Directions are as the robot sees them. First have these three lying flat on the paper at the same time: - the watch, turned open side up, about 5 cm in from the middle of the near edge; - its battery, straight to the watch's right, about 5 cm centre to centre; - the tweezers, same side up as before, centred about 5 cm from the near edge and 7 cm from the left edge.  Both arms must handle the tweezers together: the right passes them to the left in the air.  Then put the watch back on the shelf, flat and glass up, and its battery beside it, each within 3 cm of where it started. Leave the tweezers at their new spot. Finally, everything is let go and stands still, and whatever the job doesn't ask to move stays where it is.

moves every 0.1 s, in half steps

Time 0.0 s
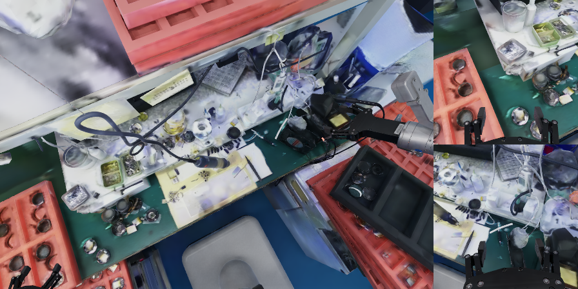C571 R578629311439560552565501576071e629630209 L387658219493558581600503506071e452641120

R488516493499502497460
R476532485495502496460
R456558472492502492467e497504472
R447574466491504490486e492508468
R435590454488502488495
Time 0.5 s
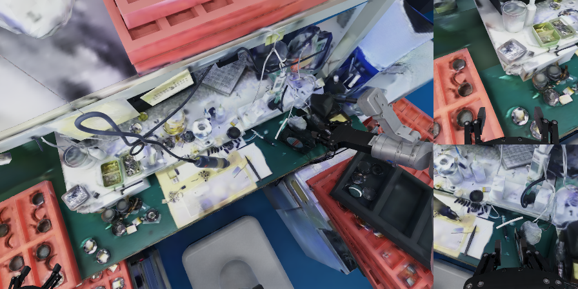C571 R570639307444565551568500574027e628631205 L387658219493558581600503506071e452641120

R430592454488504488500
R427592453487504490500
R426590455489506491500
R429592458487508490500
R427592457484510491500e529474524
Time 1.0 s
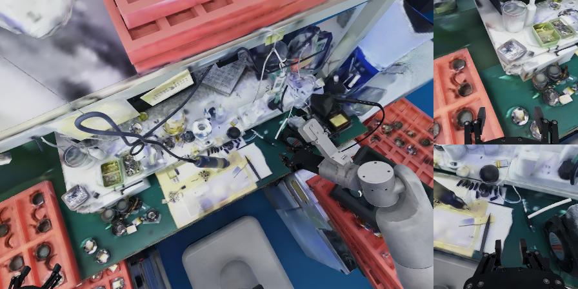C571 R552664296455576547573501568027e620638201 L387658219493558581600503506071e452641120

R440604458481516483500e526478544
R442620457478522480500e498504554
R445628456477528479500e466530548
R448626460477530479500e438552536
R455602467479524484500e435552524
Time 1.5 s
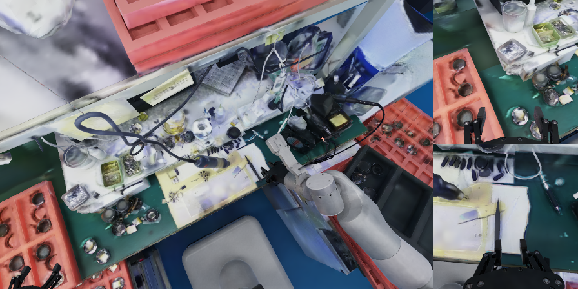C571 R543686290473587542584500554027e619639207 L387658219493558581600503506071e452641120

R460570476484516491500e443542516
R475526493495506498500
R491504500
hold
hold
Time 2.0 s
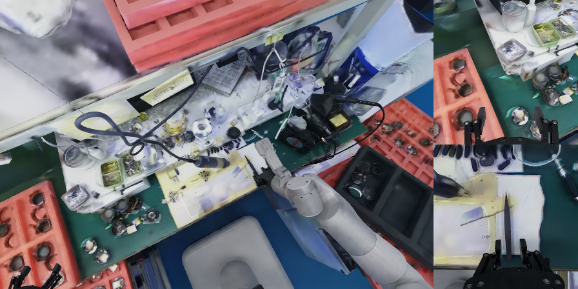C571 R539692288477589540587500550027e613644209 L387658219493558581600503506071e452641120

hold
R500516496
R501530492
R507534490
R507530490e538470528
R507526494e539468535
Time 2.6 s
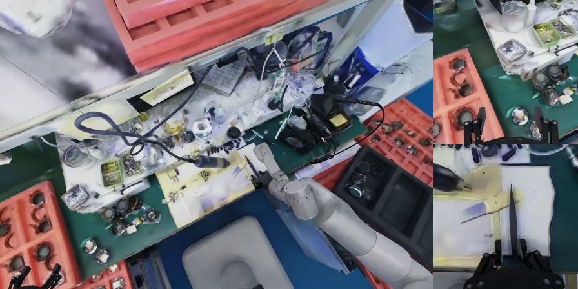C571 R538699286476589539587501550027e617641211 L387658219493558581600503506071e452641120

R512522503
R505512502501500498474
R502504501500500500474
R502502501500500500485e506494507
R502500501500500500494
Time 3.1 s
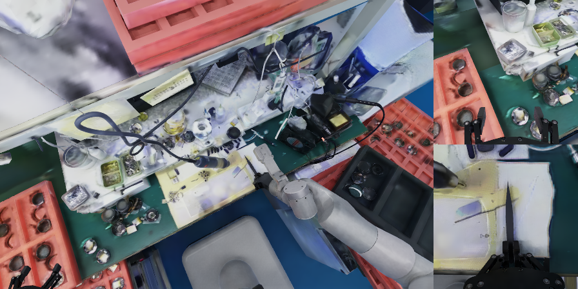C571 R539701286477589539587501550007e619639214 L387658219493558581600503506071e452641120

R502500501501500498494
R502500501501500498494
hold
hold
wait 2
R504488495500496500494 L520504509500506500460
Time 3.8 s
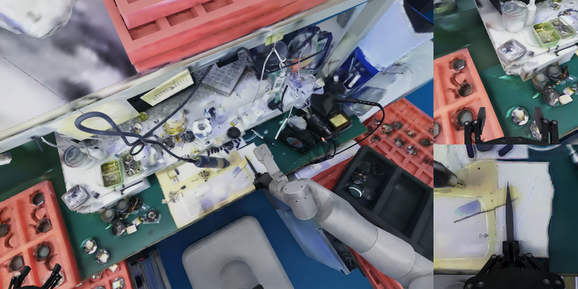C571 R539700286477589539586500550007e620637215 L388658219494558581600503505065e452641119

R507476490500492500494 L538508517501512498460
R504466480500484500494 L570514530501520498470
R499466471500476500494e553438538 L590516539503526497489e501484478
R495470467500466500494e558422556 L607520545503532497500e494482478
R494474469502458496494 L612526543499534497500
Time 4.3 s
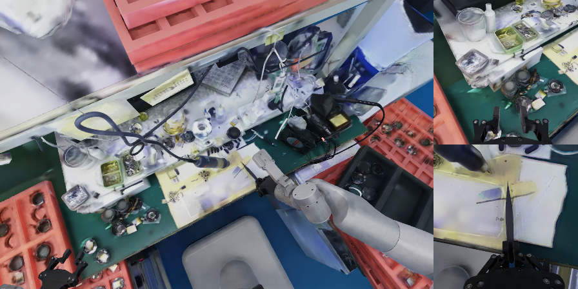C571 R538693279468589532574502567007e629627222 L408662228512556582599502484030e452639117

R488478477503458497494 L614522548502534496500
R483482484503458499494 L614520550503532497500
R481486494503458499494e511440564 L614520550503532497500e474496508
R481488503503458497494e503448563 L614518550503534497500e468496514
R482488512503460497494 L613520547501536498500
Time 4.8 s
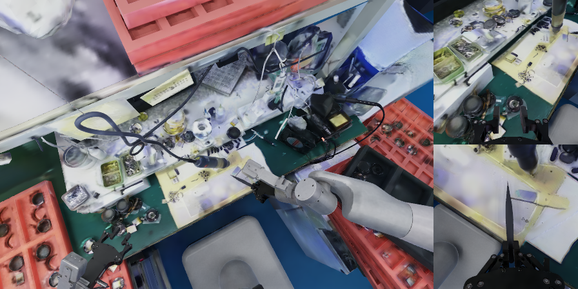C571 R533691274459589520546501589007e633614234 L434667239535554577591500459030e448639119

R479488513503460499494 L612520549503534499500
R477488512504460500494 L612518549503532497500
R477488512504460502494 L612518549503532497500
R476486509502460501494 L611518551503534497500e472516564
R477488512503460499494 L611518551503534497500e475516572
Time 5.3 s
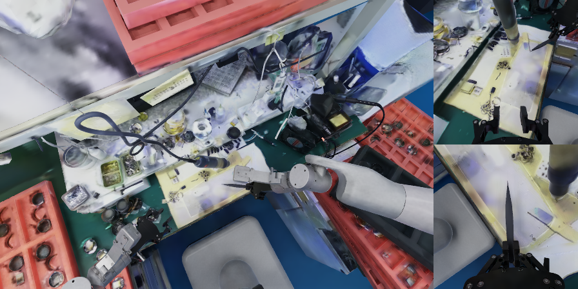C571 R527689274455589502507501600007e629610244 L466673252559551562573499432030e443644134

R471486511504460502494 L609518550503534497500
R469486511501460503494 L614518550503534497500
R473488508502462501494 L613518551503532497500
R472488510504464502494 L613516551503532497500
R475490507501470503494 L600514546503530497500e500504594
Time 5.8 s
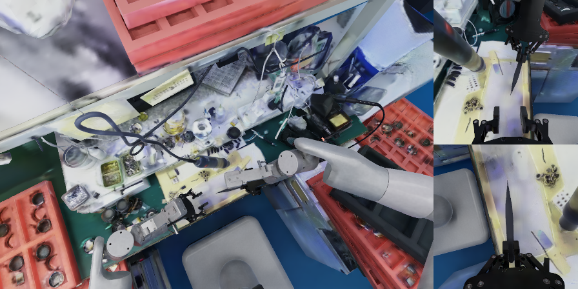C571 R522687274457589487472501596007e623611252 L494678264576548544551499414030e443649155

R480492506501476503494 L587512540503528497500e497498586
R485494504502482501494 L560510528503518499500
R488494501500488500494 L543504521501512498500
R493496501 L519504511500506500500
R495498502 L507500505e493494510
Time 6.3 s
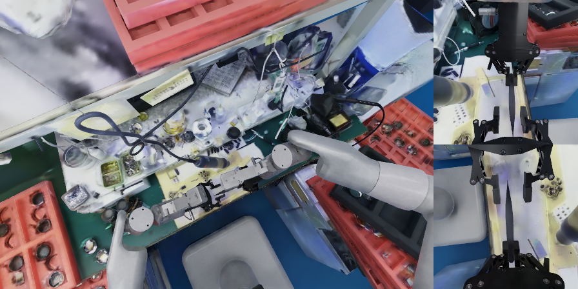C571 R519686275458589482461500592007e619612255 L506680270581547535540500408030e444649168

Le490496502
hold
hold
hold
L516510503
L534522508
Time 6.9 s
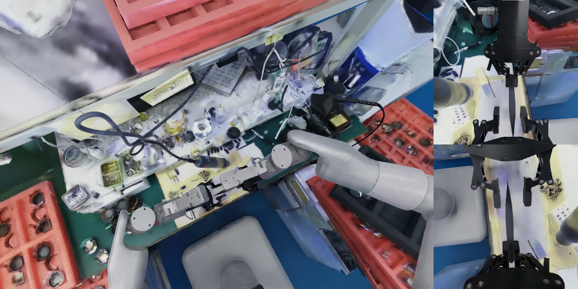C571 R519686275458589482461500592007e619612255 L507681270581547535540500408030e444648168

L534526506
L523524501
L511514500500502500470e495496507
L505506498500502500470e491496505
L497502501499500502481
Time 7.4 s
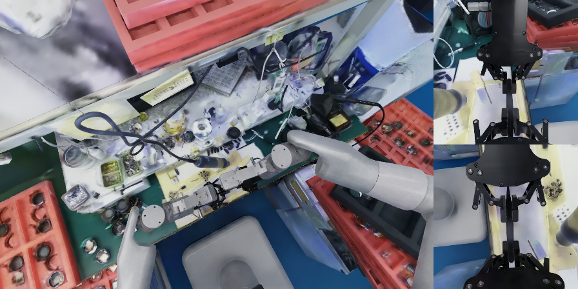C571 R519686275458589482461500592007e619612255 L512685271581547534539500408008e445649170

L498502499499500502492
L498502499500500500492
L498502499500500500492
hold
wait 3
R502500501500500500518
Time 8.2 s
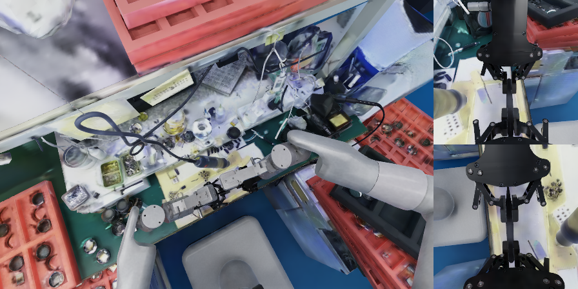C571 R519686275458589482461500592008e619612255 L511685271581547534539500408008e445649170

R502500501500500500518
R502500501500500500515
hold
hold
hold
hold
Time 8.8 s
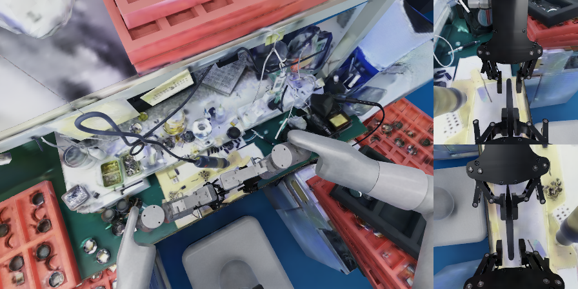C571 R519686275458589482461500592024e619611255 L511685271581547534539500408008e445648170

R513486506500500500534 L493498497
R527470512500502500534 L484500493
R527462529503522503523 L471500487
R519462541503542503506 L463500484
R515476541501552503500 L453502482500494500492
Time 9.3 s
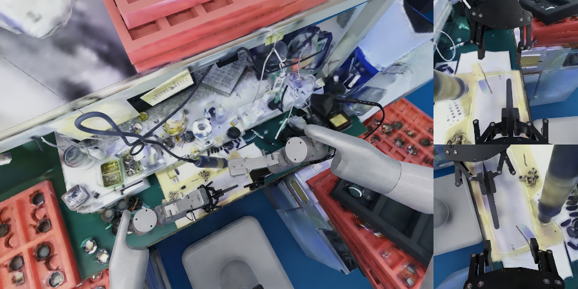C571 R524678282453588493481498598058e625607252 L505685268581547535539500408008e442648166

R508482541503554503500 L448504479500488500492
R506486535501556503500 L441510476500480500492e474490439
R504486535500556504500 L437512475500472500492e479490428
R500488535502554505500 L438518471499470502492
R496492533499554506500 L445518472498468499492
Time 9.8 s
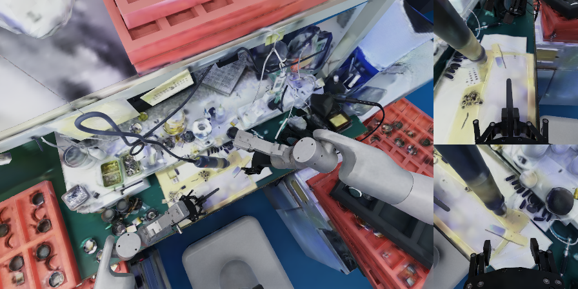C571 R525674294453586519529495596058e627611246 L491687264573547550556501417008e438646152

R487494534499554508500 L446516474498468499492
R482496536499556508500 L446516474498470499492
R473498536499556508500 L453520477500474500492
R471498546500556509500 L460524481500478500492
R469498556501560507500 L480528487498488499492
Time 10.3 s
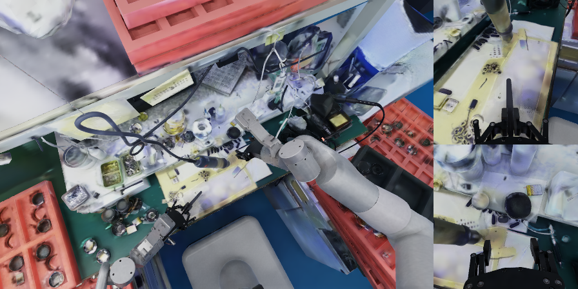C571 R524673308468584544575495566058e612634240 L478693259558547567576500435008e441644137

R463500556500560511500 L492530492
R458500547500554511500e417530520 L498526499
R463498540500546509500e445502537 L500520500e514508502
R480494535503530503500 L499514502e513508501
R480496522501518503500 L500512500
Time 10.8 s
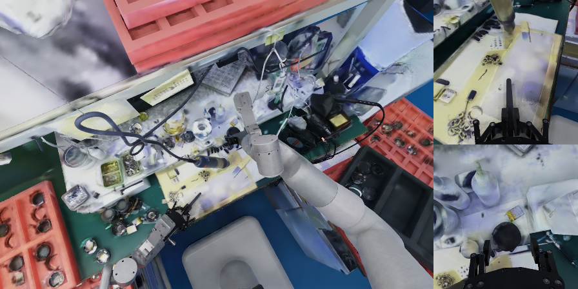C571 R518673319483582555595499530058e594643242 L477698258557547567576500435008e443646137

R487498510501508503500 L500508500
R490498502e501492512
R496498498e507492509
hold
R496498498
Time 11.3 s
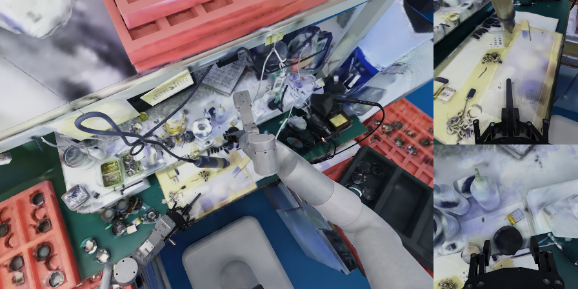C571 R517673320484582555596500528058e593642244 L477699258557547567576500435008e444646137

R496498498
R496498498
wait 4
R496522509 L500500500500498500516
R492544518498500499500 L500500500500498500516
R498548514 L501500498500500500514
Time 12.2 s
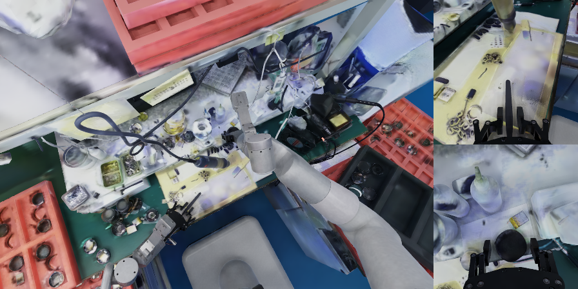C571 R516678322483582555596500529058e592642244 L478699258557547568577500436021e444646137

R500534504
R502518501501502498477
R504512500499502497477
R503506499498500499485
R503506499498500499487
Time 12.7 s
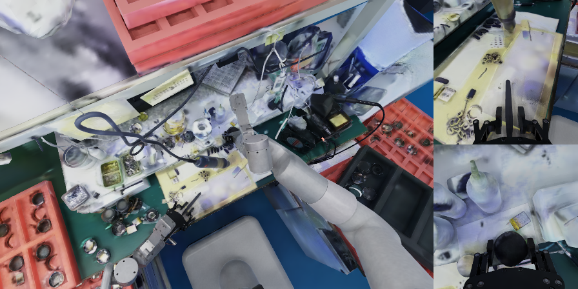C571 R516681323484582555596500528049e592643244 L478699258557547568577500436023e444646137

R503506499500500500487
R503506499500500500487
R503506499
R503506499
R503506499
R503506499
R503506499
R503506499
R503506499
R503506499
R503506499
R503504499
R503506499
R503506499
R503504499
R503484497 L500486500
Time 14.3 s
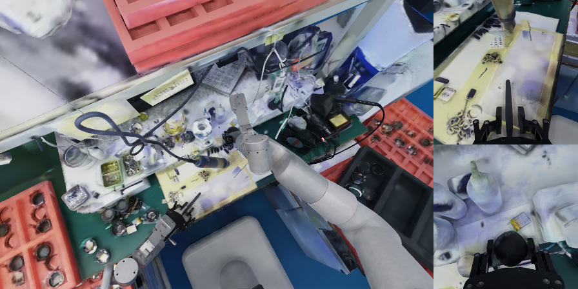C571 R516681322484582555596500528049e593642244 L477698258557547568577500436023e444646137

R503462497 L500474500
R503442484493498516490 L504458502503500497540
R501432468487496534490 L508448501505502493540
R518444453483494543490e592476475 L517440505513508484536
R521456442481494548490e609468460 L525438509521510477516
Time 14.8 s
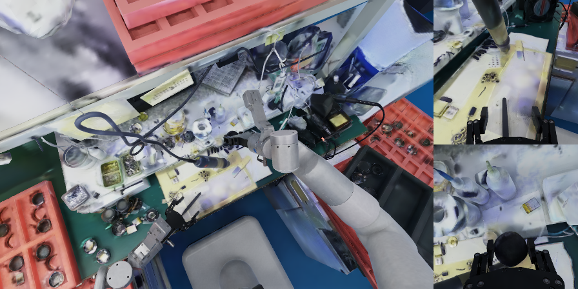C571 R515670315464582545592524531049e600641241 L480687258561540568575499434064e443645136

R529462443482494547490 L525444513525510474506
R523466438479492548490 L529446515525510474500
R514472434477494547490 L529448515525510474500
R506476435477494547490 L529446515525512472500
R493480431477492549490 L529448515525512472500
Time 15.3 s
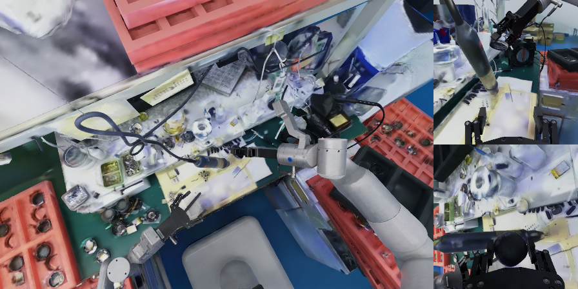C571 R517660299428564527569567528049e618637225 L487672261574508567567498426069e447648141

R484482432476492551490e521500433 L529446515525510472500
R475486432476494551490e511502439 L531446514525512472500
R473490436477494549490 L530446515525512472500
R467488435477492549490 L528450516525510474500
R464484436476492551490e485514459 L527454514524510475500
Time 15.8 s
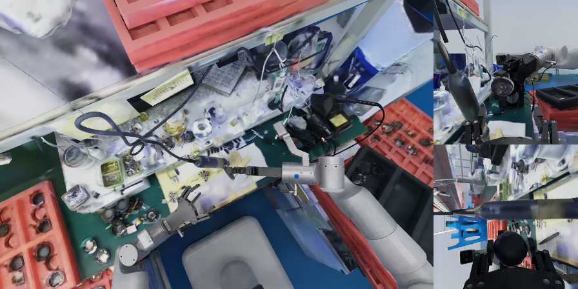C571 R509654280403523509524596513049e618640209 L495657264578471555558502419069e453653153

R465486441478494545490e490508472 L523460512520508480500e498502545
R470494448480494537490 L519466511514508482500e487496540
R477494464486496527490 L515482505509508489500
R484494478492498518490e500500500 L511486505508504492500
R491494490496498509490e509494508 L505492504e489496510
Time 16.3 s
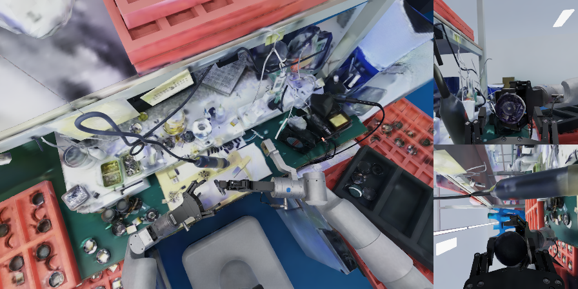C571 R503652271400497504497600500049e616642204 L498650265576456548555504416069e454653161

R498502495 L503496503e485496504
hold
R500496500
R500496500
R499496502
R499496502
R500496500
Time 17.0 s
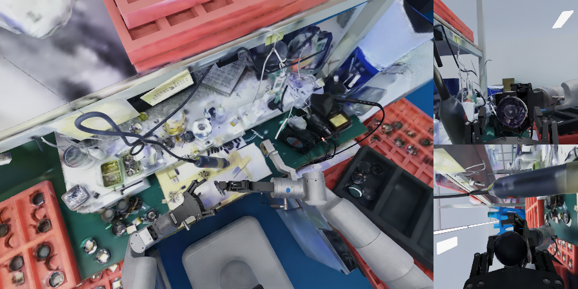C571 R503652270400497503497600500049e617641205 L499650266576455547554504416069e452652162

hold
hold
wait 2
L512498503
L525498509
L529498508
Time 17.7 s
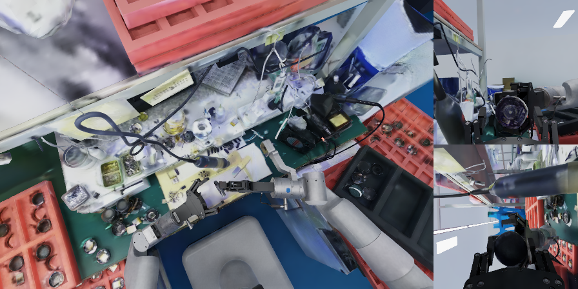C571 R503652270400497503497600500049e617641205 L501650267576456548555504416069e453653162

L524498510e486494511
L512498507499500502465e481494509
L506502501498502504465
L501500498500500500476
L500500500500500500487
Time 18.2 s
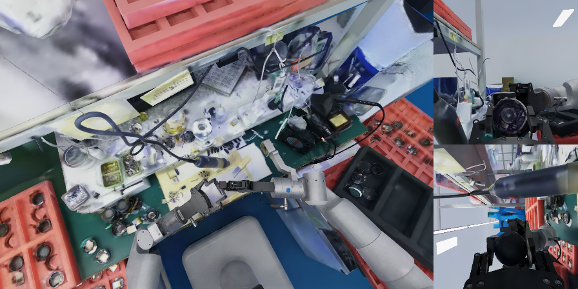C571 R503652270400497503497600500049e617641205 L504650268576456548554504416048e451652164

L500500500500500500487
L500500500500500500487
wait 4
R498500499500500500514
R498500499500500500514
R500500500500500500512
hold
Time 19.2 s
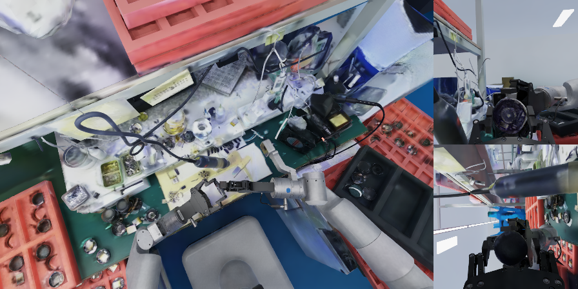C571 R503652270400497503497600500062e617641205 L504650268576456548554504416048e451652163

hold
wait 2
R520502515 L487500490
R540502528503500499500 L473500482
R550508541520488489500 L474514484492498514490
R546514544536474478500e542452603 L485524494483498525490e445478465
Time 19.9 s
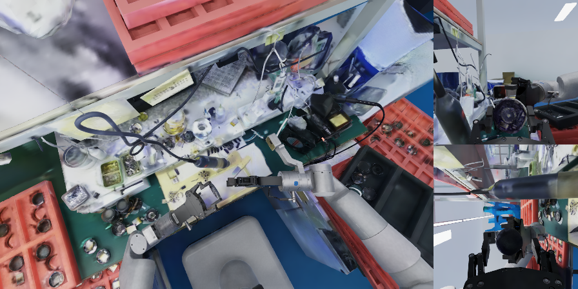C571 R510653274400501496501600508062e619638212 L500652266578463550555503417048e447650160

R539510552544470474500e541436627 L495530496477498533490e439472465
R534514547546466470500 L503536497474500539490
R528510545547466472500 L504534500474500539490
R529506550547466472500e506430601 L505534502474500539490
R529506548547466472500e503426593 L505532502475500537490
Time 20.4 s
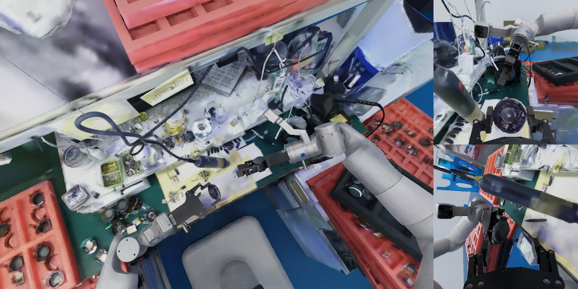C571 R518658283409532472515586548062e624624238 L500663267583505556556501417048e435644154

R532506551550468471500 L504532502475500537490
R524502550549468473500 L503532503474500539490
R520502548548466475500 L503530503474500539490
R513504549548466475479 L505528504477500538490e492494529
R509506550546466474479 L505530504477500538490e498498539
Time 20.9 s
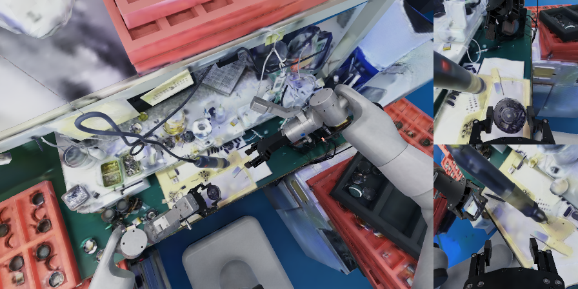C571 R525663292429563467514557581056e621613252 L500673268574543551557500418048e429640158

R501506548545466476486e469462550 L508526506476500535490
R493510547545466476500e469462545 L508528508475500537490
R490512548546466474500 L508528508475500537490
R486512546545466476500 L508528508475500537490
R482512540545464476500 L508534508478500536490
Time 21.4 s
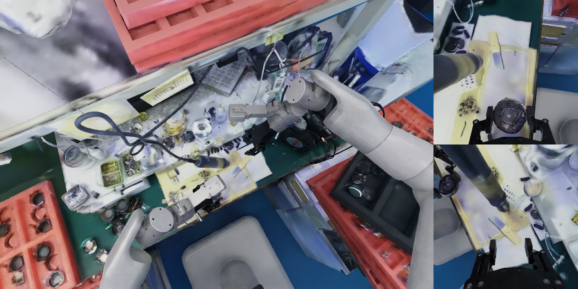C571 R525669304457588481495519598042e613606263 L501682269553576537559499419048e430639174

R483516538546464474500 L509538508479500534490
R475518552537468479500e454476535 L512548507484500521490
R470524570531472483500e442478538 L515552511493502512490
R468522589523484488500 L511552505495500507490
R463522584511492494500 L511542505
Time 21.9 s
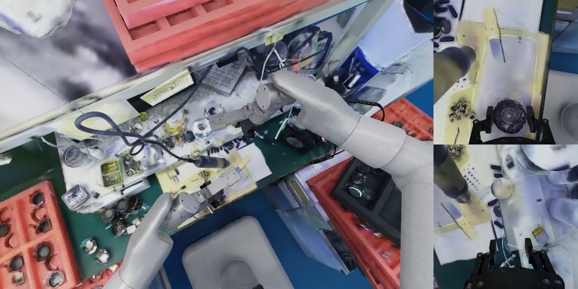C571 R521676319476597501471492595042e601602271 L503694271538588528559500419048e436638187

R471518566 L506532501
R477512547 L503524497
R487506525 L501512498
R492500508e491490505 L501504498
Re500488504
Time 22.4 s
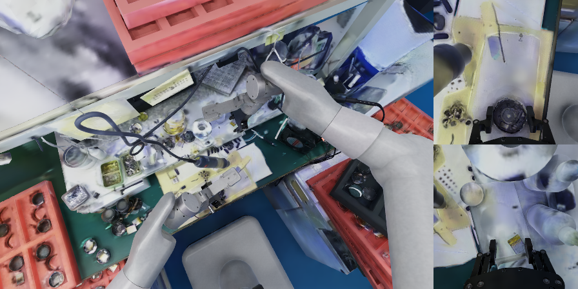C571 R516679329477597502470491595042e591603274 L504699271538589527559500419048e437639186

R500496504
R502498505
hold
hold
hold
hold
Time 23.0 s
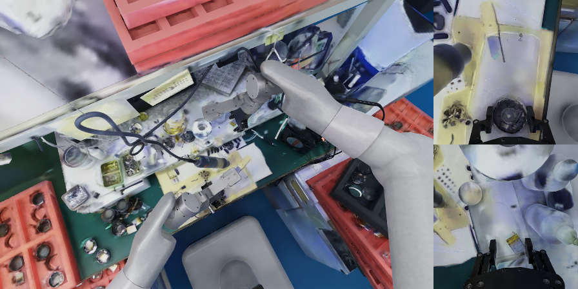C571 R517679329477597503470490595042e590602275 L504699271538589527559500419048e437639186

R497508512 L500500500500500500514
R496516524502502501500 L500500500500500500514
R494520515 L500500500500500500511
R496522500
R497516497500498500467
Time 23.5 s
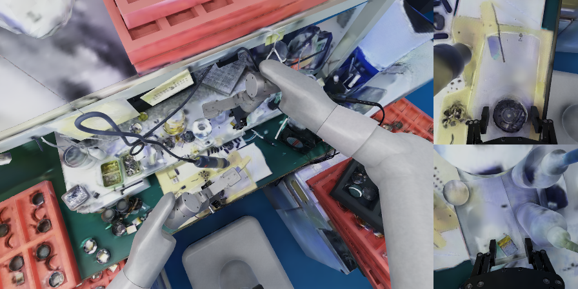C571 R516682333477597504471489595037e588603275 L504699271538589527559500419061e437639186

R497510497501498498467e497494503
R500506496499500497478e497492503
R499502497500500500491
R499502497500500500491
R499502497500500500491
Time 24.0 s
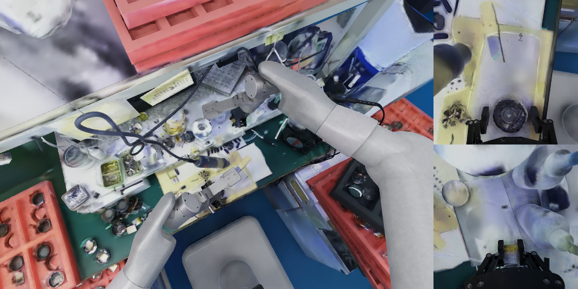C571 R516682333477597505471489595019e589602275 L504699271538589527559500419061e437639186

R499502497
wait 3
R502484490 L500478500
R505466483 L498454499
R519456452 L462446483506500496500
R530458421 L426452465508500491500
R541474400500502500490 L396468448507498488500
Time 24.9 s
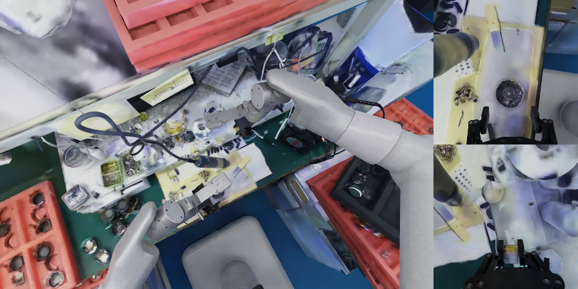C571 R520676319477597504471489595019e600600272 L496689266542586530558500419061e429635178

R547486392500504500490 L391474444509498489500
R550508391500508500490 L398482444508498491500
R552526392500512500490 L409484449507498490500
R551538389500514500490 L434488462503498493500
R547542387498514499490 L450492474502498496500
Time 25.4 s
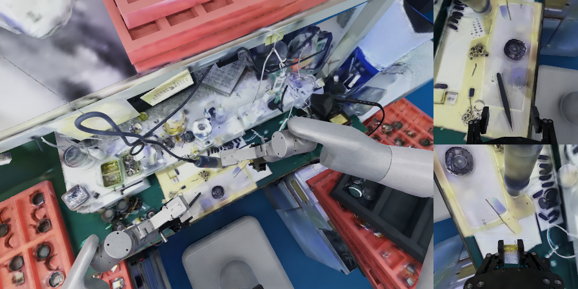C571 R530679295477597507479488597019e618600262 L475684255549580535559500419061e417628157

R509552399498512499490 L479494489
R471560411498510499490 L491500496
R424556439
R398550464
R415546489
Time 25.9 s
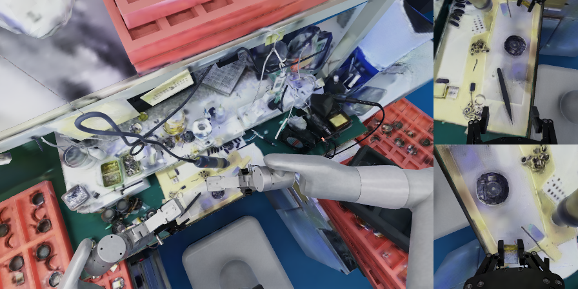C571 R519693277479597508486489598019e611613261 L473684253549579536559500419061e416627154

R445548491
R478540499
R492528499
R498514504500500500514
R498504504500500500512
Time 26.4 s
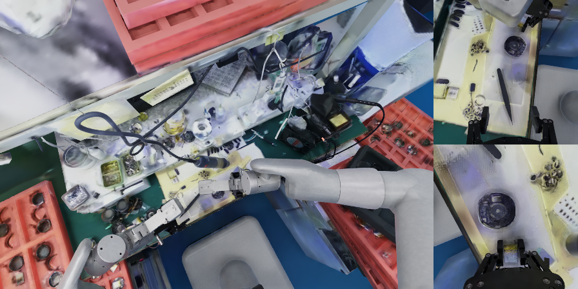C571 R514700277478597507486489598025e605618261 L473684253549579536559500419061e416627154

R498498505502500501509
hold
hold
hold
R500486500
R500470500
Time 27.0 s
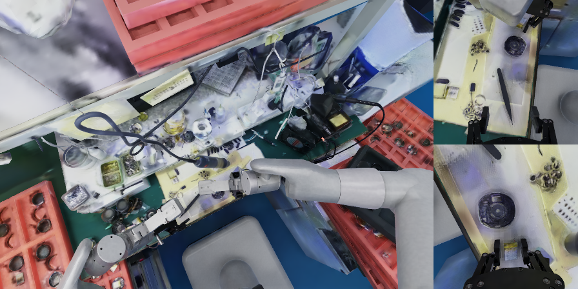C571 R514700276478597507486489598029e605618261 L473684253549579536559500419061e416627154

R498462504
R496464509
R497478507
R499488508
R500494504
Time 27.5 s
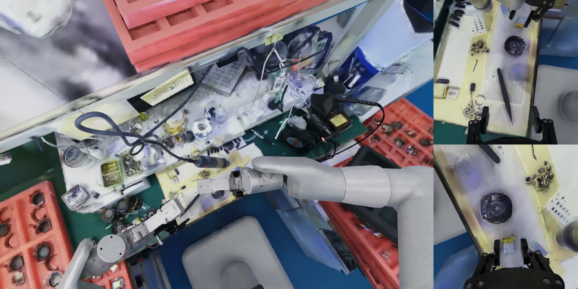C571 R514695276478597507486489598030e606616262 L473684253549579536559500419061e416627154

R500494504
R498494504
R498494504
R498496504
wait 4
R510522502
R519542502
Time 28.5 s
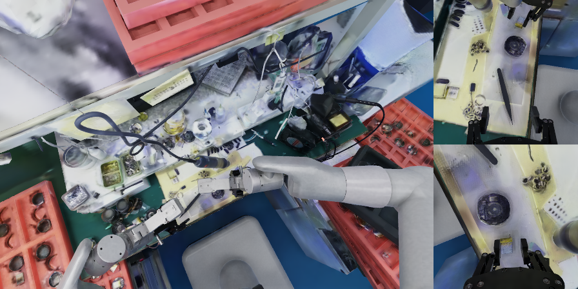C571 R514696277477597508486488598030e606616262 L473684253549579536559500419061e416627154

R520544498
R513534495
R503518497498500499480
R502508496498500499480
R502506496498500499486
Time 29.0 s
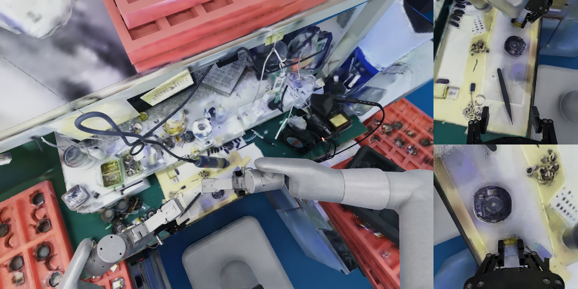C571 R516701278478597508486489598019e607618261 L473684253549579536559500419061e416627154

R500504496498498499491
R500504496498498499491
R500504496500500500491
R498496495
R494486493
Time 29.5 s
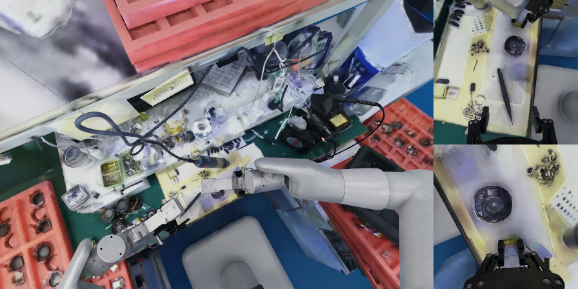C571 R516701278478597508486489598019e607618261 L473684253549579536559500419061e416627154

R485488494
R475494498
R481504498e482498512
R491508500e489494510
R498504504501498498514
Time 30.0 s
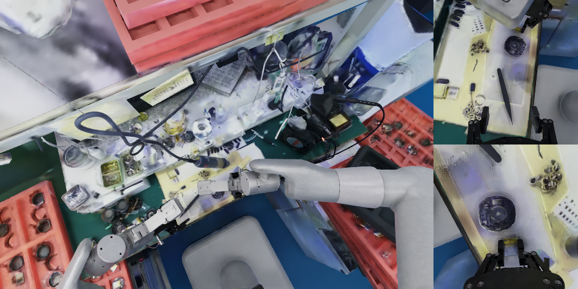C571 R513700276478597507486489598020e605618262 L473684253549579536559500419061e416627154

R497500501500498500512
R497498501500500500509
hold
hold
hold
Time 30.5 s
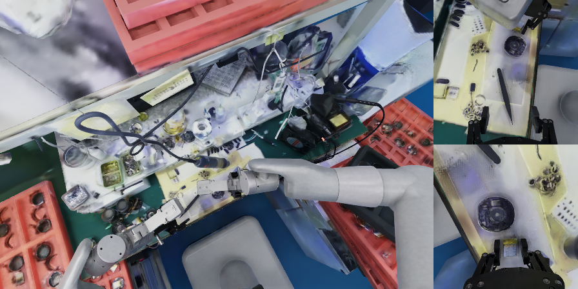C571 R513700276478597508486489598029e604617263 L473684253549579536559500419061e416627154

R500486500
R500472500
R498464504
R498464505
R498478504
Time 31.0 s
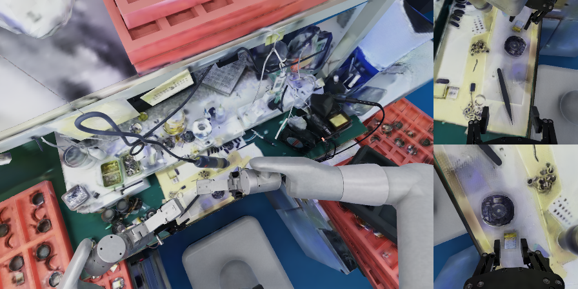C571 R513695276479597507486490598030e605615263 L473684253549579536559500419061e416627154

R498490505
R500496504
R500496504
R501496503
R499496502
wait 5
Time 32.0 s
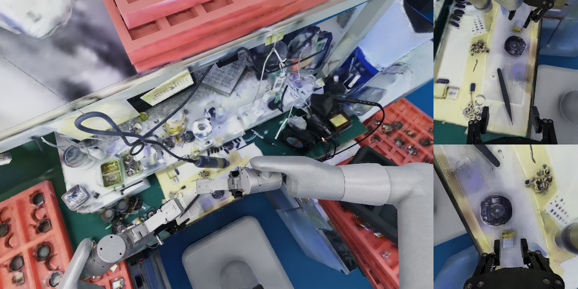C571 R513694276478597507486489598030e605615263 L473684253549579536559500419061e416627154

R501522503
R500542504
R503544499
R502532495
R502518496500500500480
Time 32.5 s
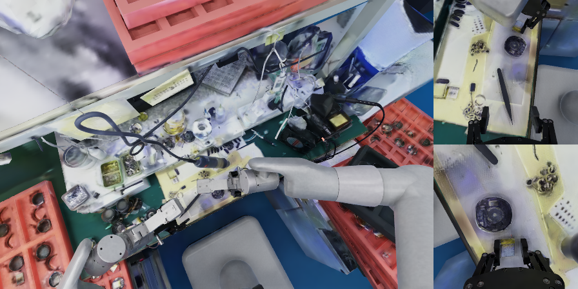C571 R513700277478597508486489598026e604617263 L473684253549579536559500419061e416627154

R503510497500500500480
R503506499500500500486
R501504498498500499491
R501504498499500497491
R503504499501500498491
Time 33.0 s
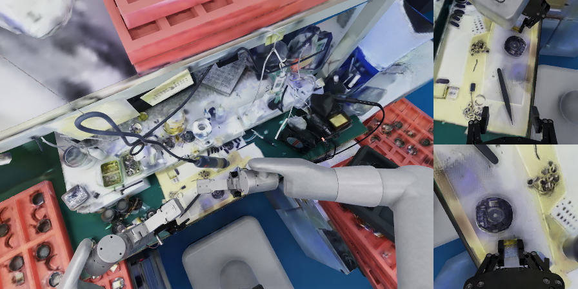C571 R513701277478597508486489598019e604617263 L473684253549579536559500419061e416627154

R503504499
R501504498
R501504498
R503504499
R503504499
R503504499
R501504498
R501504498
R503504499
R503504499
R501504498
R501504498
R503504499
R507480499
R512456499
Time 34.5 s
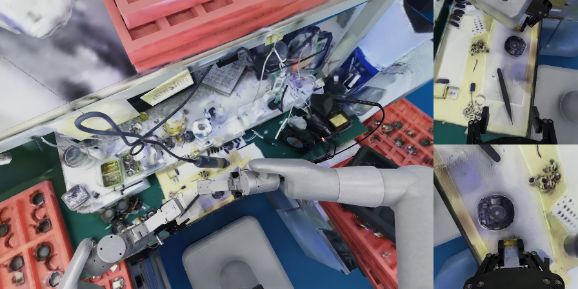C571 R514699276478597508486489598019e606616262 L473684253549579536559500419061e416627155

R551442507 L507502505
R589442515 L516504509499500502500
R602438540 L528506516498502504500
R590430563 L535506520498502505500
R543426597 L543508525498500505500
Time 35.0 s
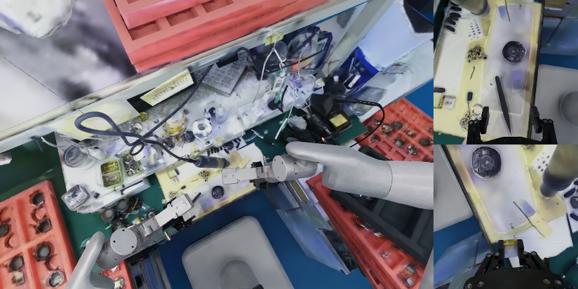C571 R532684284478597506485490598019e619601259 L478685256547581534559500419061e419630160

R502426615503504499490 L550510531498500505500
R470428624 L557510534495502507500
R459432624 L561510535495502507500
R453458617 L563510536497500507500
R451484612504502502490 L561512535495500507500
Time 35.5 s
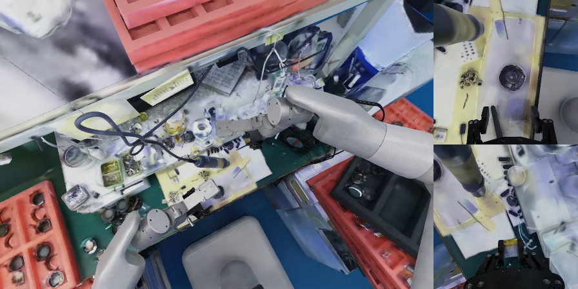C571 R526671313478597508487489599019e609597268 L493689264542585531559500419061e426635175

R453516597 L556510531495502507500
R454534591 L548508530498502505500
R460542572 L538506523498500505500
R465540559 L531506518
R477534532 L524504515
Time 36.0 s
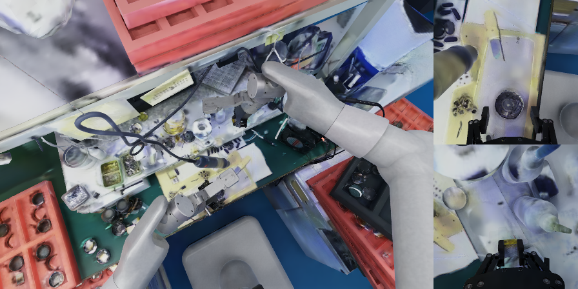C571 R517679332478597509487488599018e592600275 L503691270539588528559500419061e434637185

R489530510 L515504511499500502500
R497518501 L506502507
R501508498 L503500503
hold
hold
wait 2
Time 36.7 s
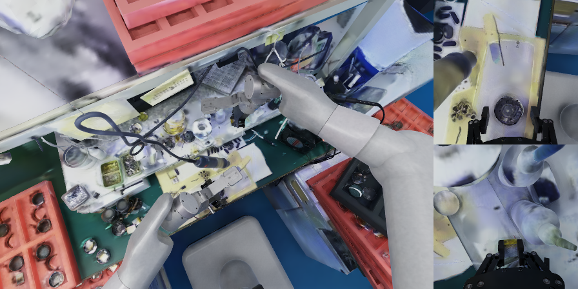C571 R516682333478597508487489599018e589601275 L504691271538588528559500419061e436638187

R498500499500500500514 L499522502
R498500499500500500512 L499544502499502502500
R498500499500500500509 L502546496
L502534496
L501518498498500499474
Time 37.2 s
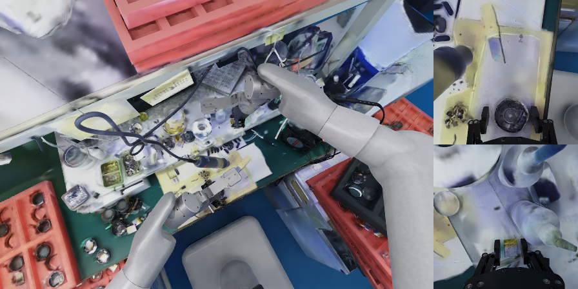C571 R516682333478597508488489599029e589601275 L504699271537589528558501419057e437639187

L501508498498500499474
L503500499501500498482
L503500499501500498487
L503500499500500500487
L501500498500500500487
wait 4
R504482491 L496486498
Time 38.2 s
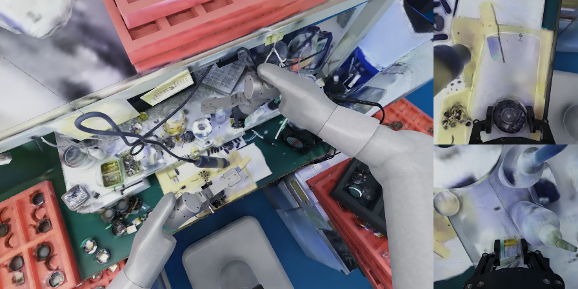C571 R516681333478597508487489599029e590601275 L504699271538588527559500419048e437639186

R508464482497500501500 L495472498
R522456451497502503500 L490452498502500496490
R533458420498504504500 L488440497505500493490
R538462403487512510540 L491442500514500482490
R539462401475518517540 L497448501522502470490
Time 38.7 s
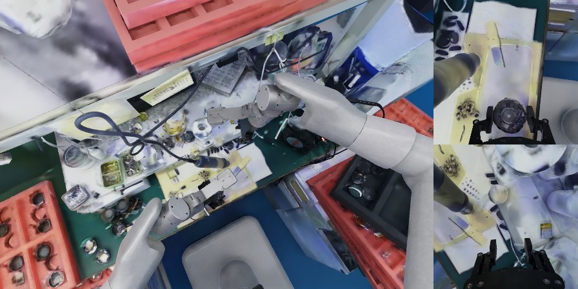C571 R520673317475597503491494599041e603598271 L503688271544584532558501418048e433638183

R527468429467526525530 L497462497523500467490
R517476451464530528510 L497466497523500467490
R514482463461532529500 L500468496521500466490
R512482462459532528500 L499468497521500466490
R513484464459532528500 L499468497522502464490
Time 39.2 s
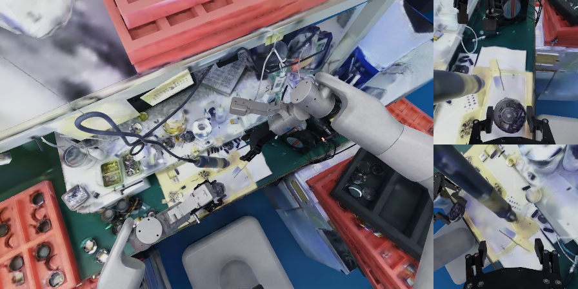C571 R522664300446582480514532594070e617601261 L504676270569554548556501417048e431641165

R513484464459532528500 L497472497521500466490
R511486465459532528500 L496472498521500466490
R507488464459532528500 L499470497523500467490
R499490462458530527500 L496470498523500467490
R495492461458530525500 L501470498521502466490
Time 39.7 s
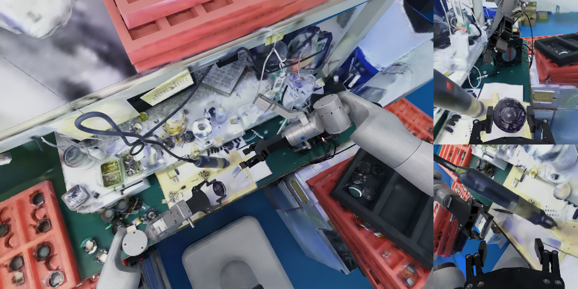C571 R521659292422556473523566571070e626602253 L504667270581522554555502417048e434644157

R488492462460530526500 L500470500521502466490e542526494
R486494461460530526500 L500468500521502466490e548526501
R484496462459530528500 L501468503522500464490
R482496462458530527500 L499468502522500464490
R480498461458530527500 L502470501521500466490
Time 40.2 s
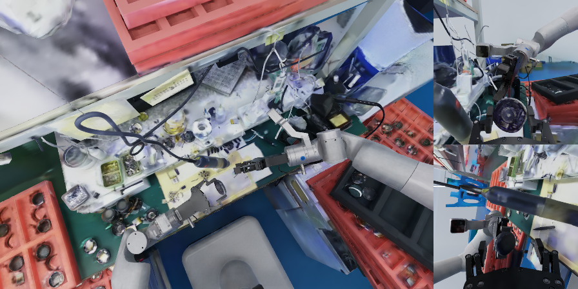C571 R514654282403520485514594532070e631603246 L504656269583480553554503416048e445650159

R479498458458528527500e512520473 L501472503520500469490
R481498459461524524500e509524474 L501476503517502475490
R479498463465524524500 L499478502513502480490
R485498474475518517500 L498484504509500484490
R492502479483510510500 L501490503507500490490
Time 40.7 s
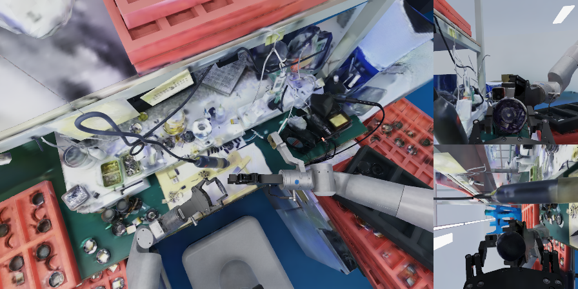C571 R509652275400498502498600503070e633607241 L505651269577458548554504416048e452652164

R497500492493504506500 L500494504504500495490e490496513
L498496504e485494509
hold
hold
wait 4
R485498494498502499500
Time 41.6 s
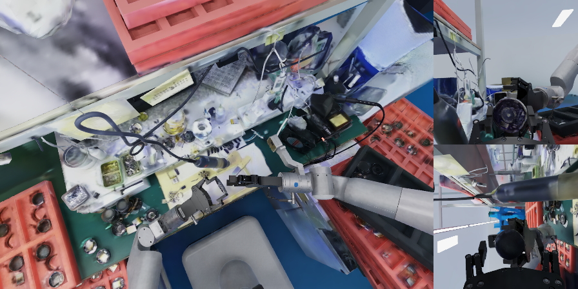C571 R509652274400496503496600501070e633608240 L504650269577456547554504416048e451652166

R470498489
R466494483
R472494484
R482494490500500500465
R493496495500500500465
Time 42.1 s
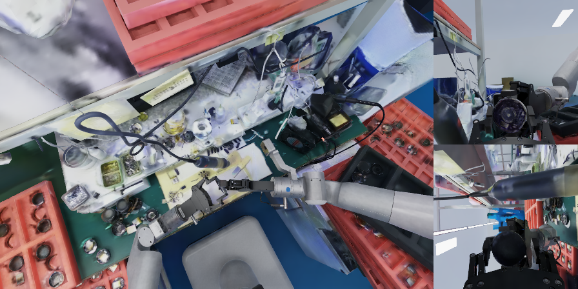C571 R503652271400497504497600500054e631611240 L504650269577456547554504416048e451652166

R498496499500500500476
R500498500500500500487
R500498500500500500487
R500498500500500500487
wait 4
L500500500500500500514
L500500500500500500514
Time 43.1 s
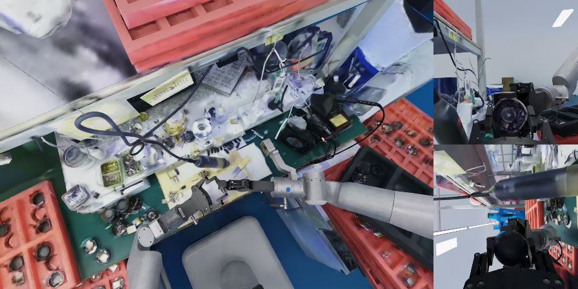C571 R503652271400497504497600500049e631611240 L504650269577456547554504416054e451652166

L500500500500500500511
hold
hold
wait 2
R520502515 L481500488
R540502528501500498490 L461500474
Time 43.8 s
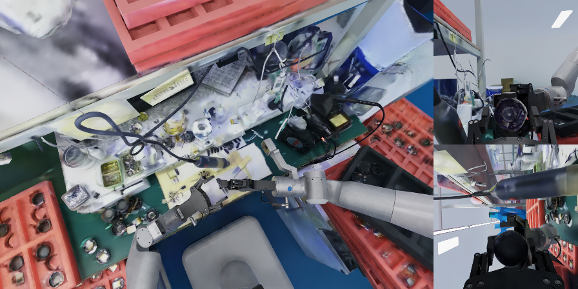C571 R505652272400497503497600499049e632609240 L502650268577456547554504416060e449651163

R547512551513504475490 L433504469489494510509
R543518560522508455490 L419504467479490519509
R537510564525510448490 L411504463476488525507e413450414
R534510563526508446490 L413504464474488526500e418440418
R529510563528508445490 L414504462473490527500
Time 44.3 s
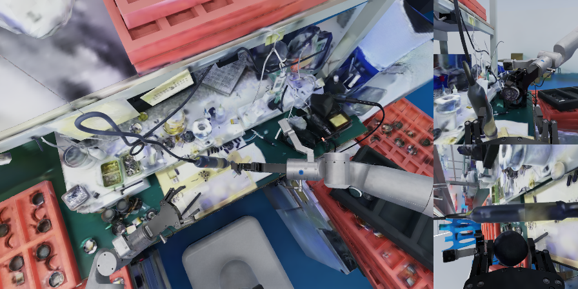C571 R515658287408537513539591516049e635594242 L482650261577479560561499421069e432641146

R526508566528508445490 L411502463472488529500
R516510564528508447490 L412502466473488527500
R509512565528508447490 L416502468474490526500
R494518563527508448490 L437502475480492520500
R485518565528508451490e442614533 L453500482487494516500e482460470
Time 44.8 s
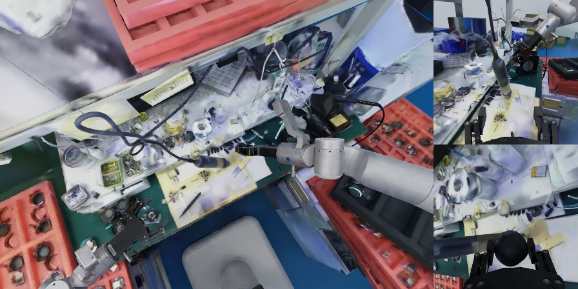C571 R522665304441574534581551528049e630601246 L462650254573509568569496427069e420624133

R471524566525506452490e414624543 L479504489492496508500e496484483
R467534566523508451490 L492502494
R462536562523508453490 L499504497
R459532559522506455490
R466536544515502470490
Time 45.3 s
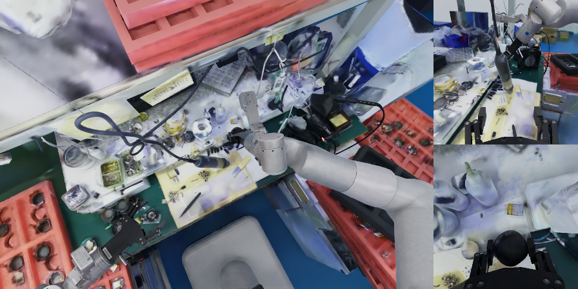C571 R519675319479583552596507528049e608622257 L461650253572512569570496428069e419622131

R470536528508500486490
R489534515502502495490
R494528504
R497516501
R499510497
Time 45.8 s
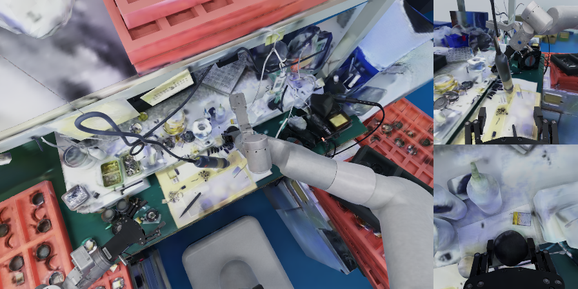C571 R515681323484582555596500527049e601625259 L460650253572512569570496428069e419622131

R499504497
hold
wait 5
R500500500500500500514
R500500500500500500510
R500500500500500500508
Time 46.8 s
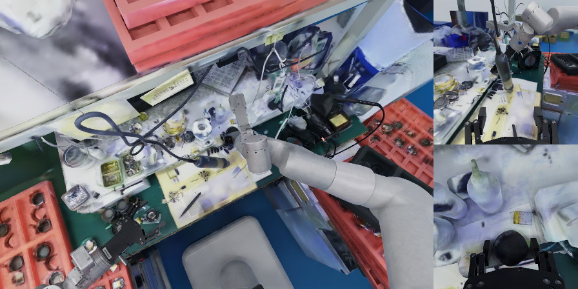C571 R515681323484582555596500527058e601625259 L460650253571512569570496428069e419622131

hold
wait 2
R501478498500498500500
R502454496
R512438473502476501513
R522438444502456501513
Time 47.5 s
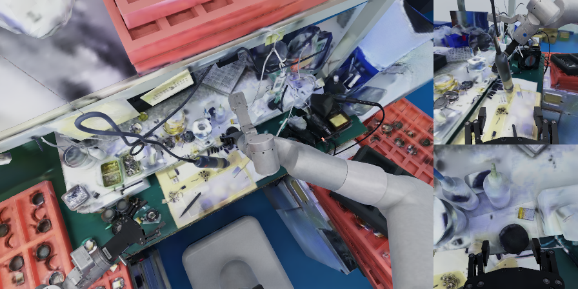C571 R515675319479582553594501535062e604623259 L460650253571512569570496428069e419622131

R539450436501452498508
R538458438501454498500
R532470457503468497500
R525480472502480496500
R511488485500490500500
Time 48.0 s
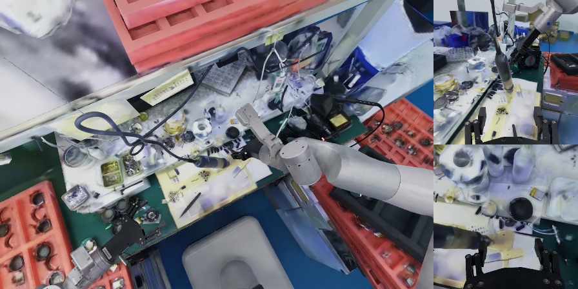C571 R521666305463582543576500565070e622609254 L460650253571512569570496428069e419622131

R507492499
hold
hold
hold
hold
hold
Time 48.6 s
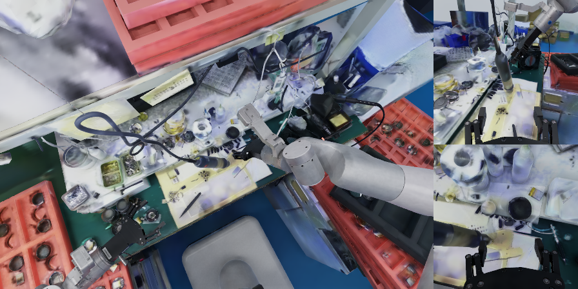C571 R522665305463582543576500565070e623608253 L460650253571512569570496428069e419622131

hold
hold
hold
hold
hold
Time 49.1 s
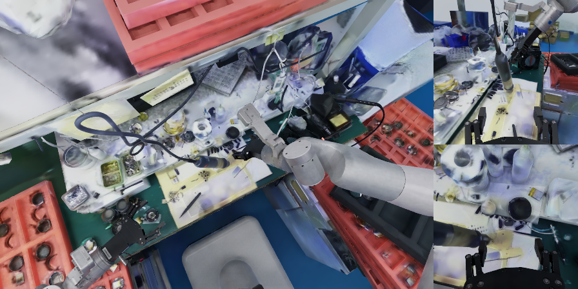C571 R522665305462582543576500565070e623608253 L460650253571512569570496428069e419622131

hold
hold
hold
hold
hold
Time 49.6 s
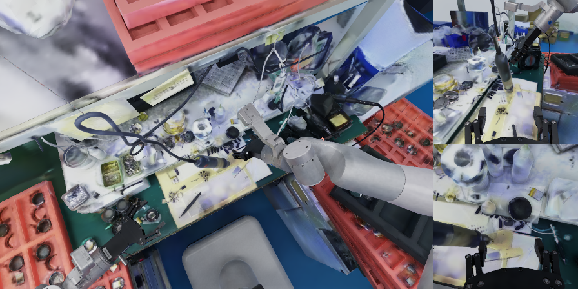C571 R522665305462582543576500565070e623608253 L460650253571512569570496428069e419622131

done
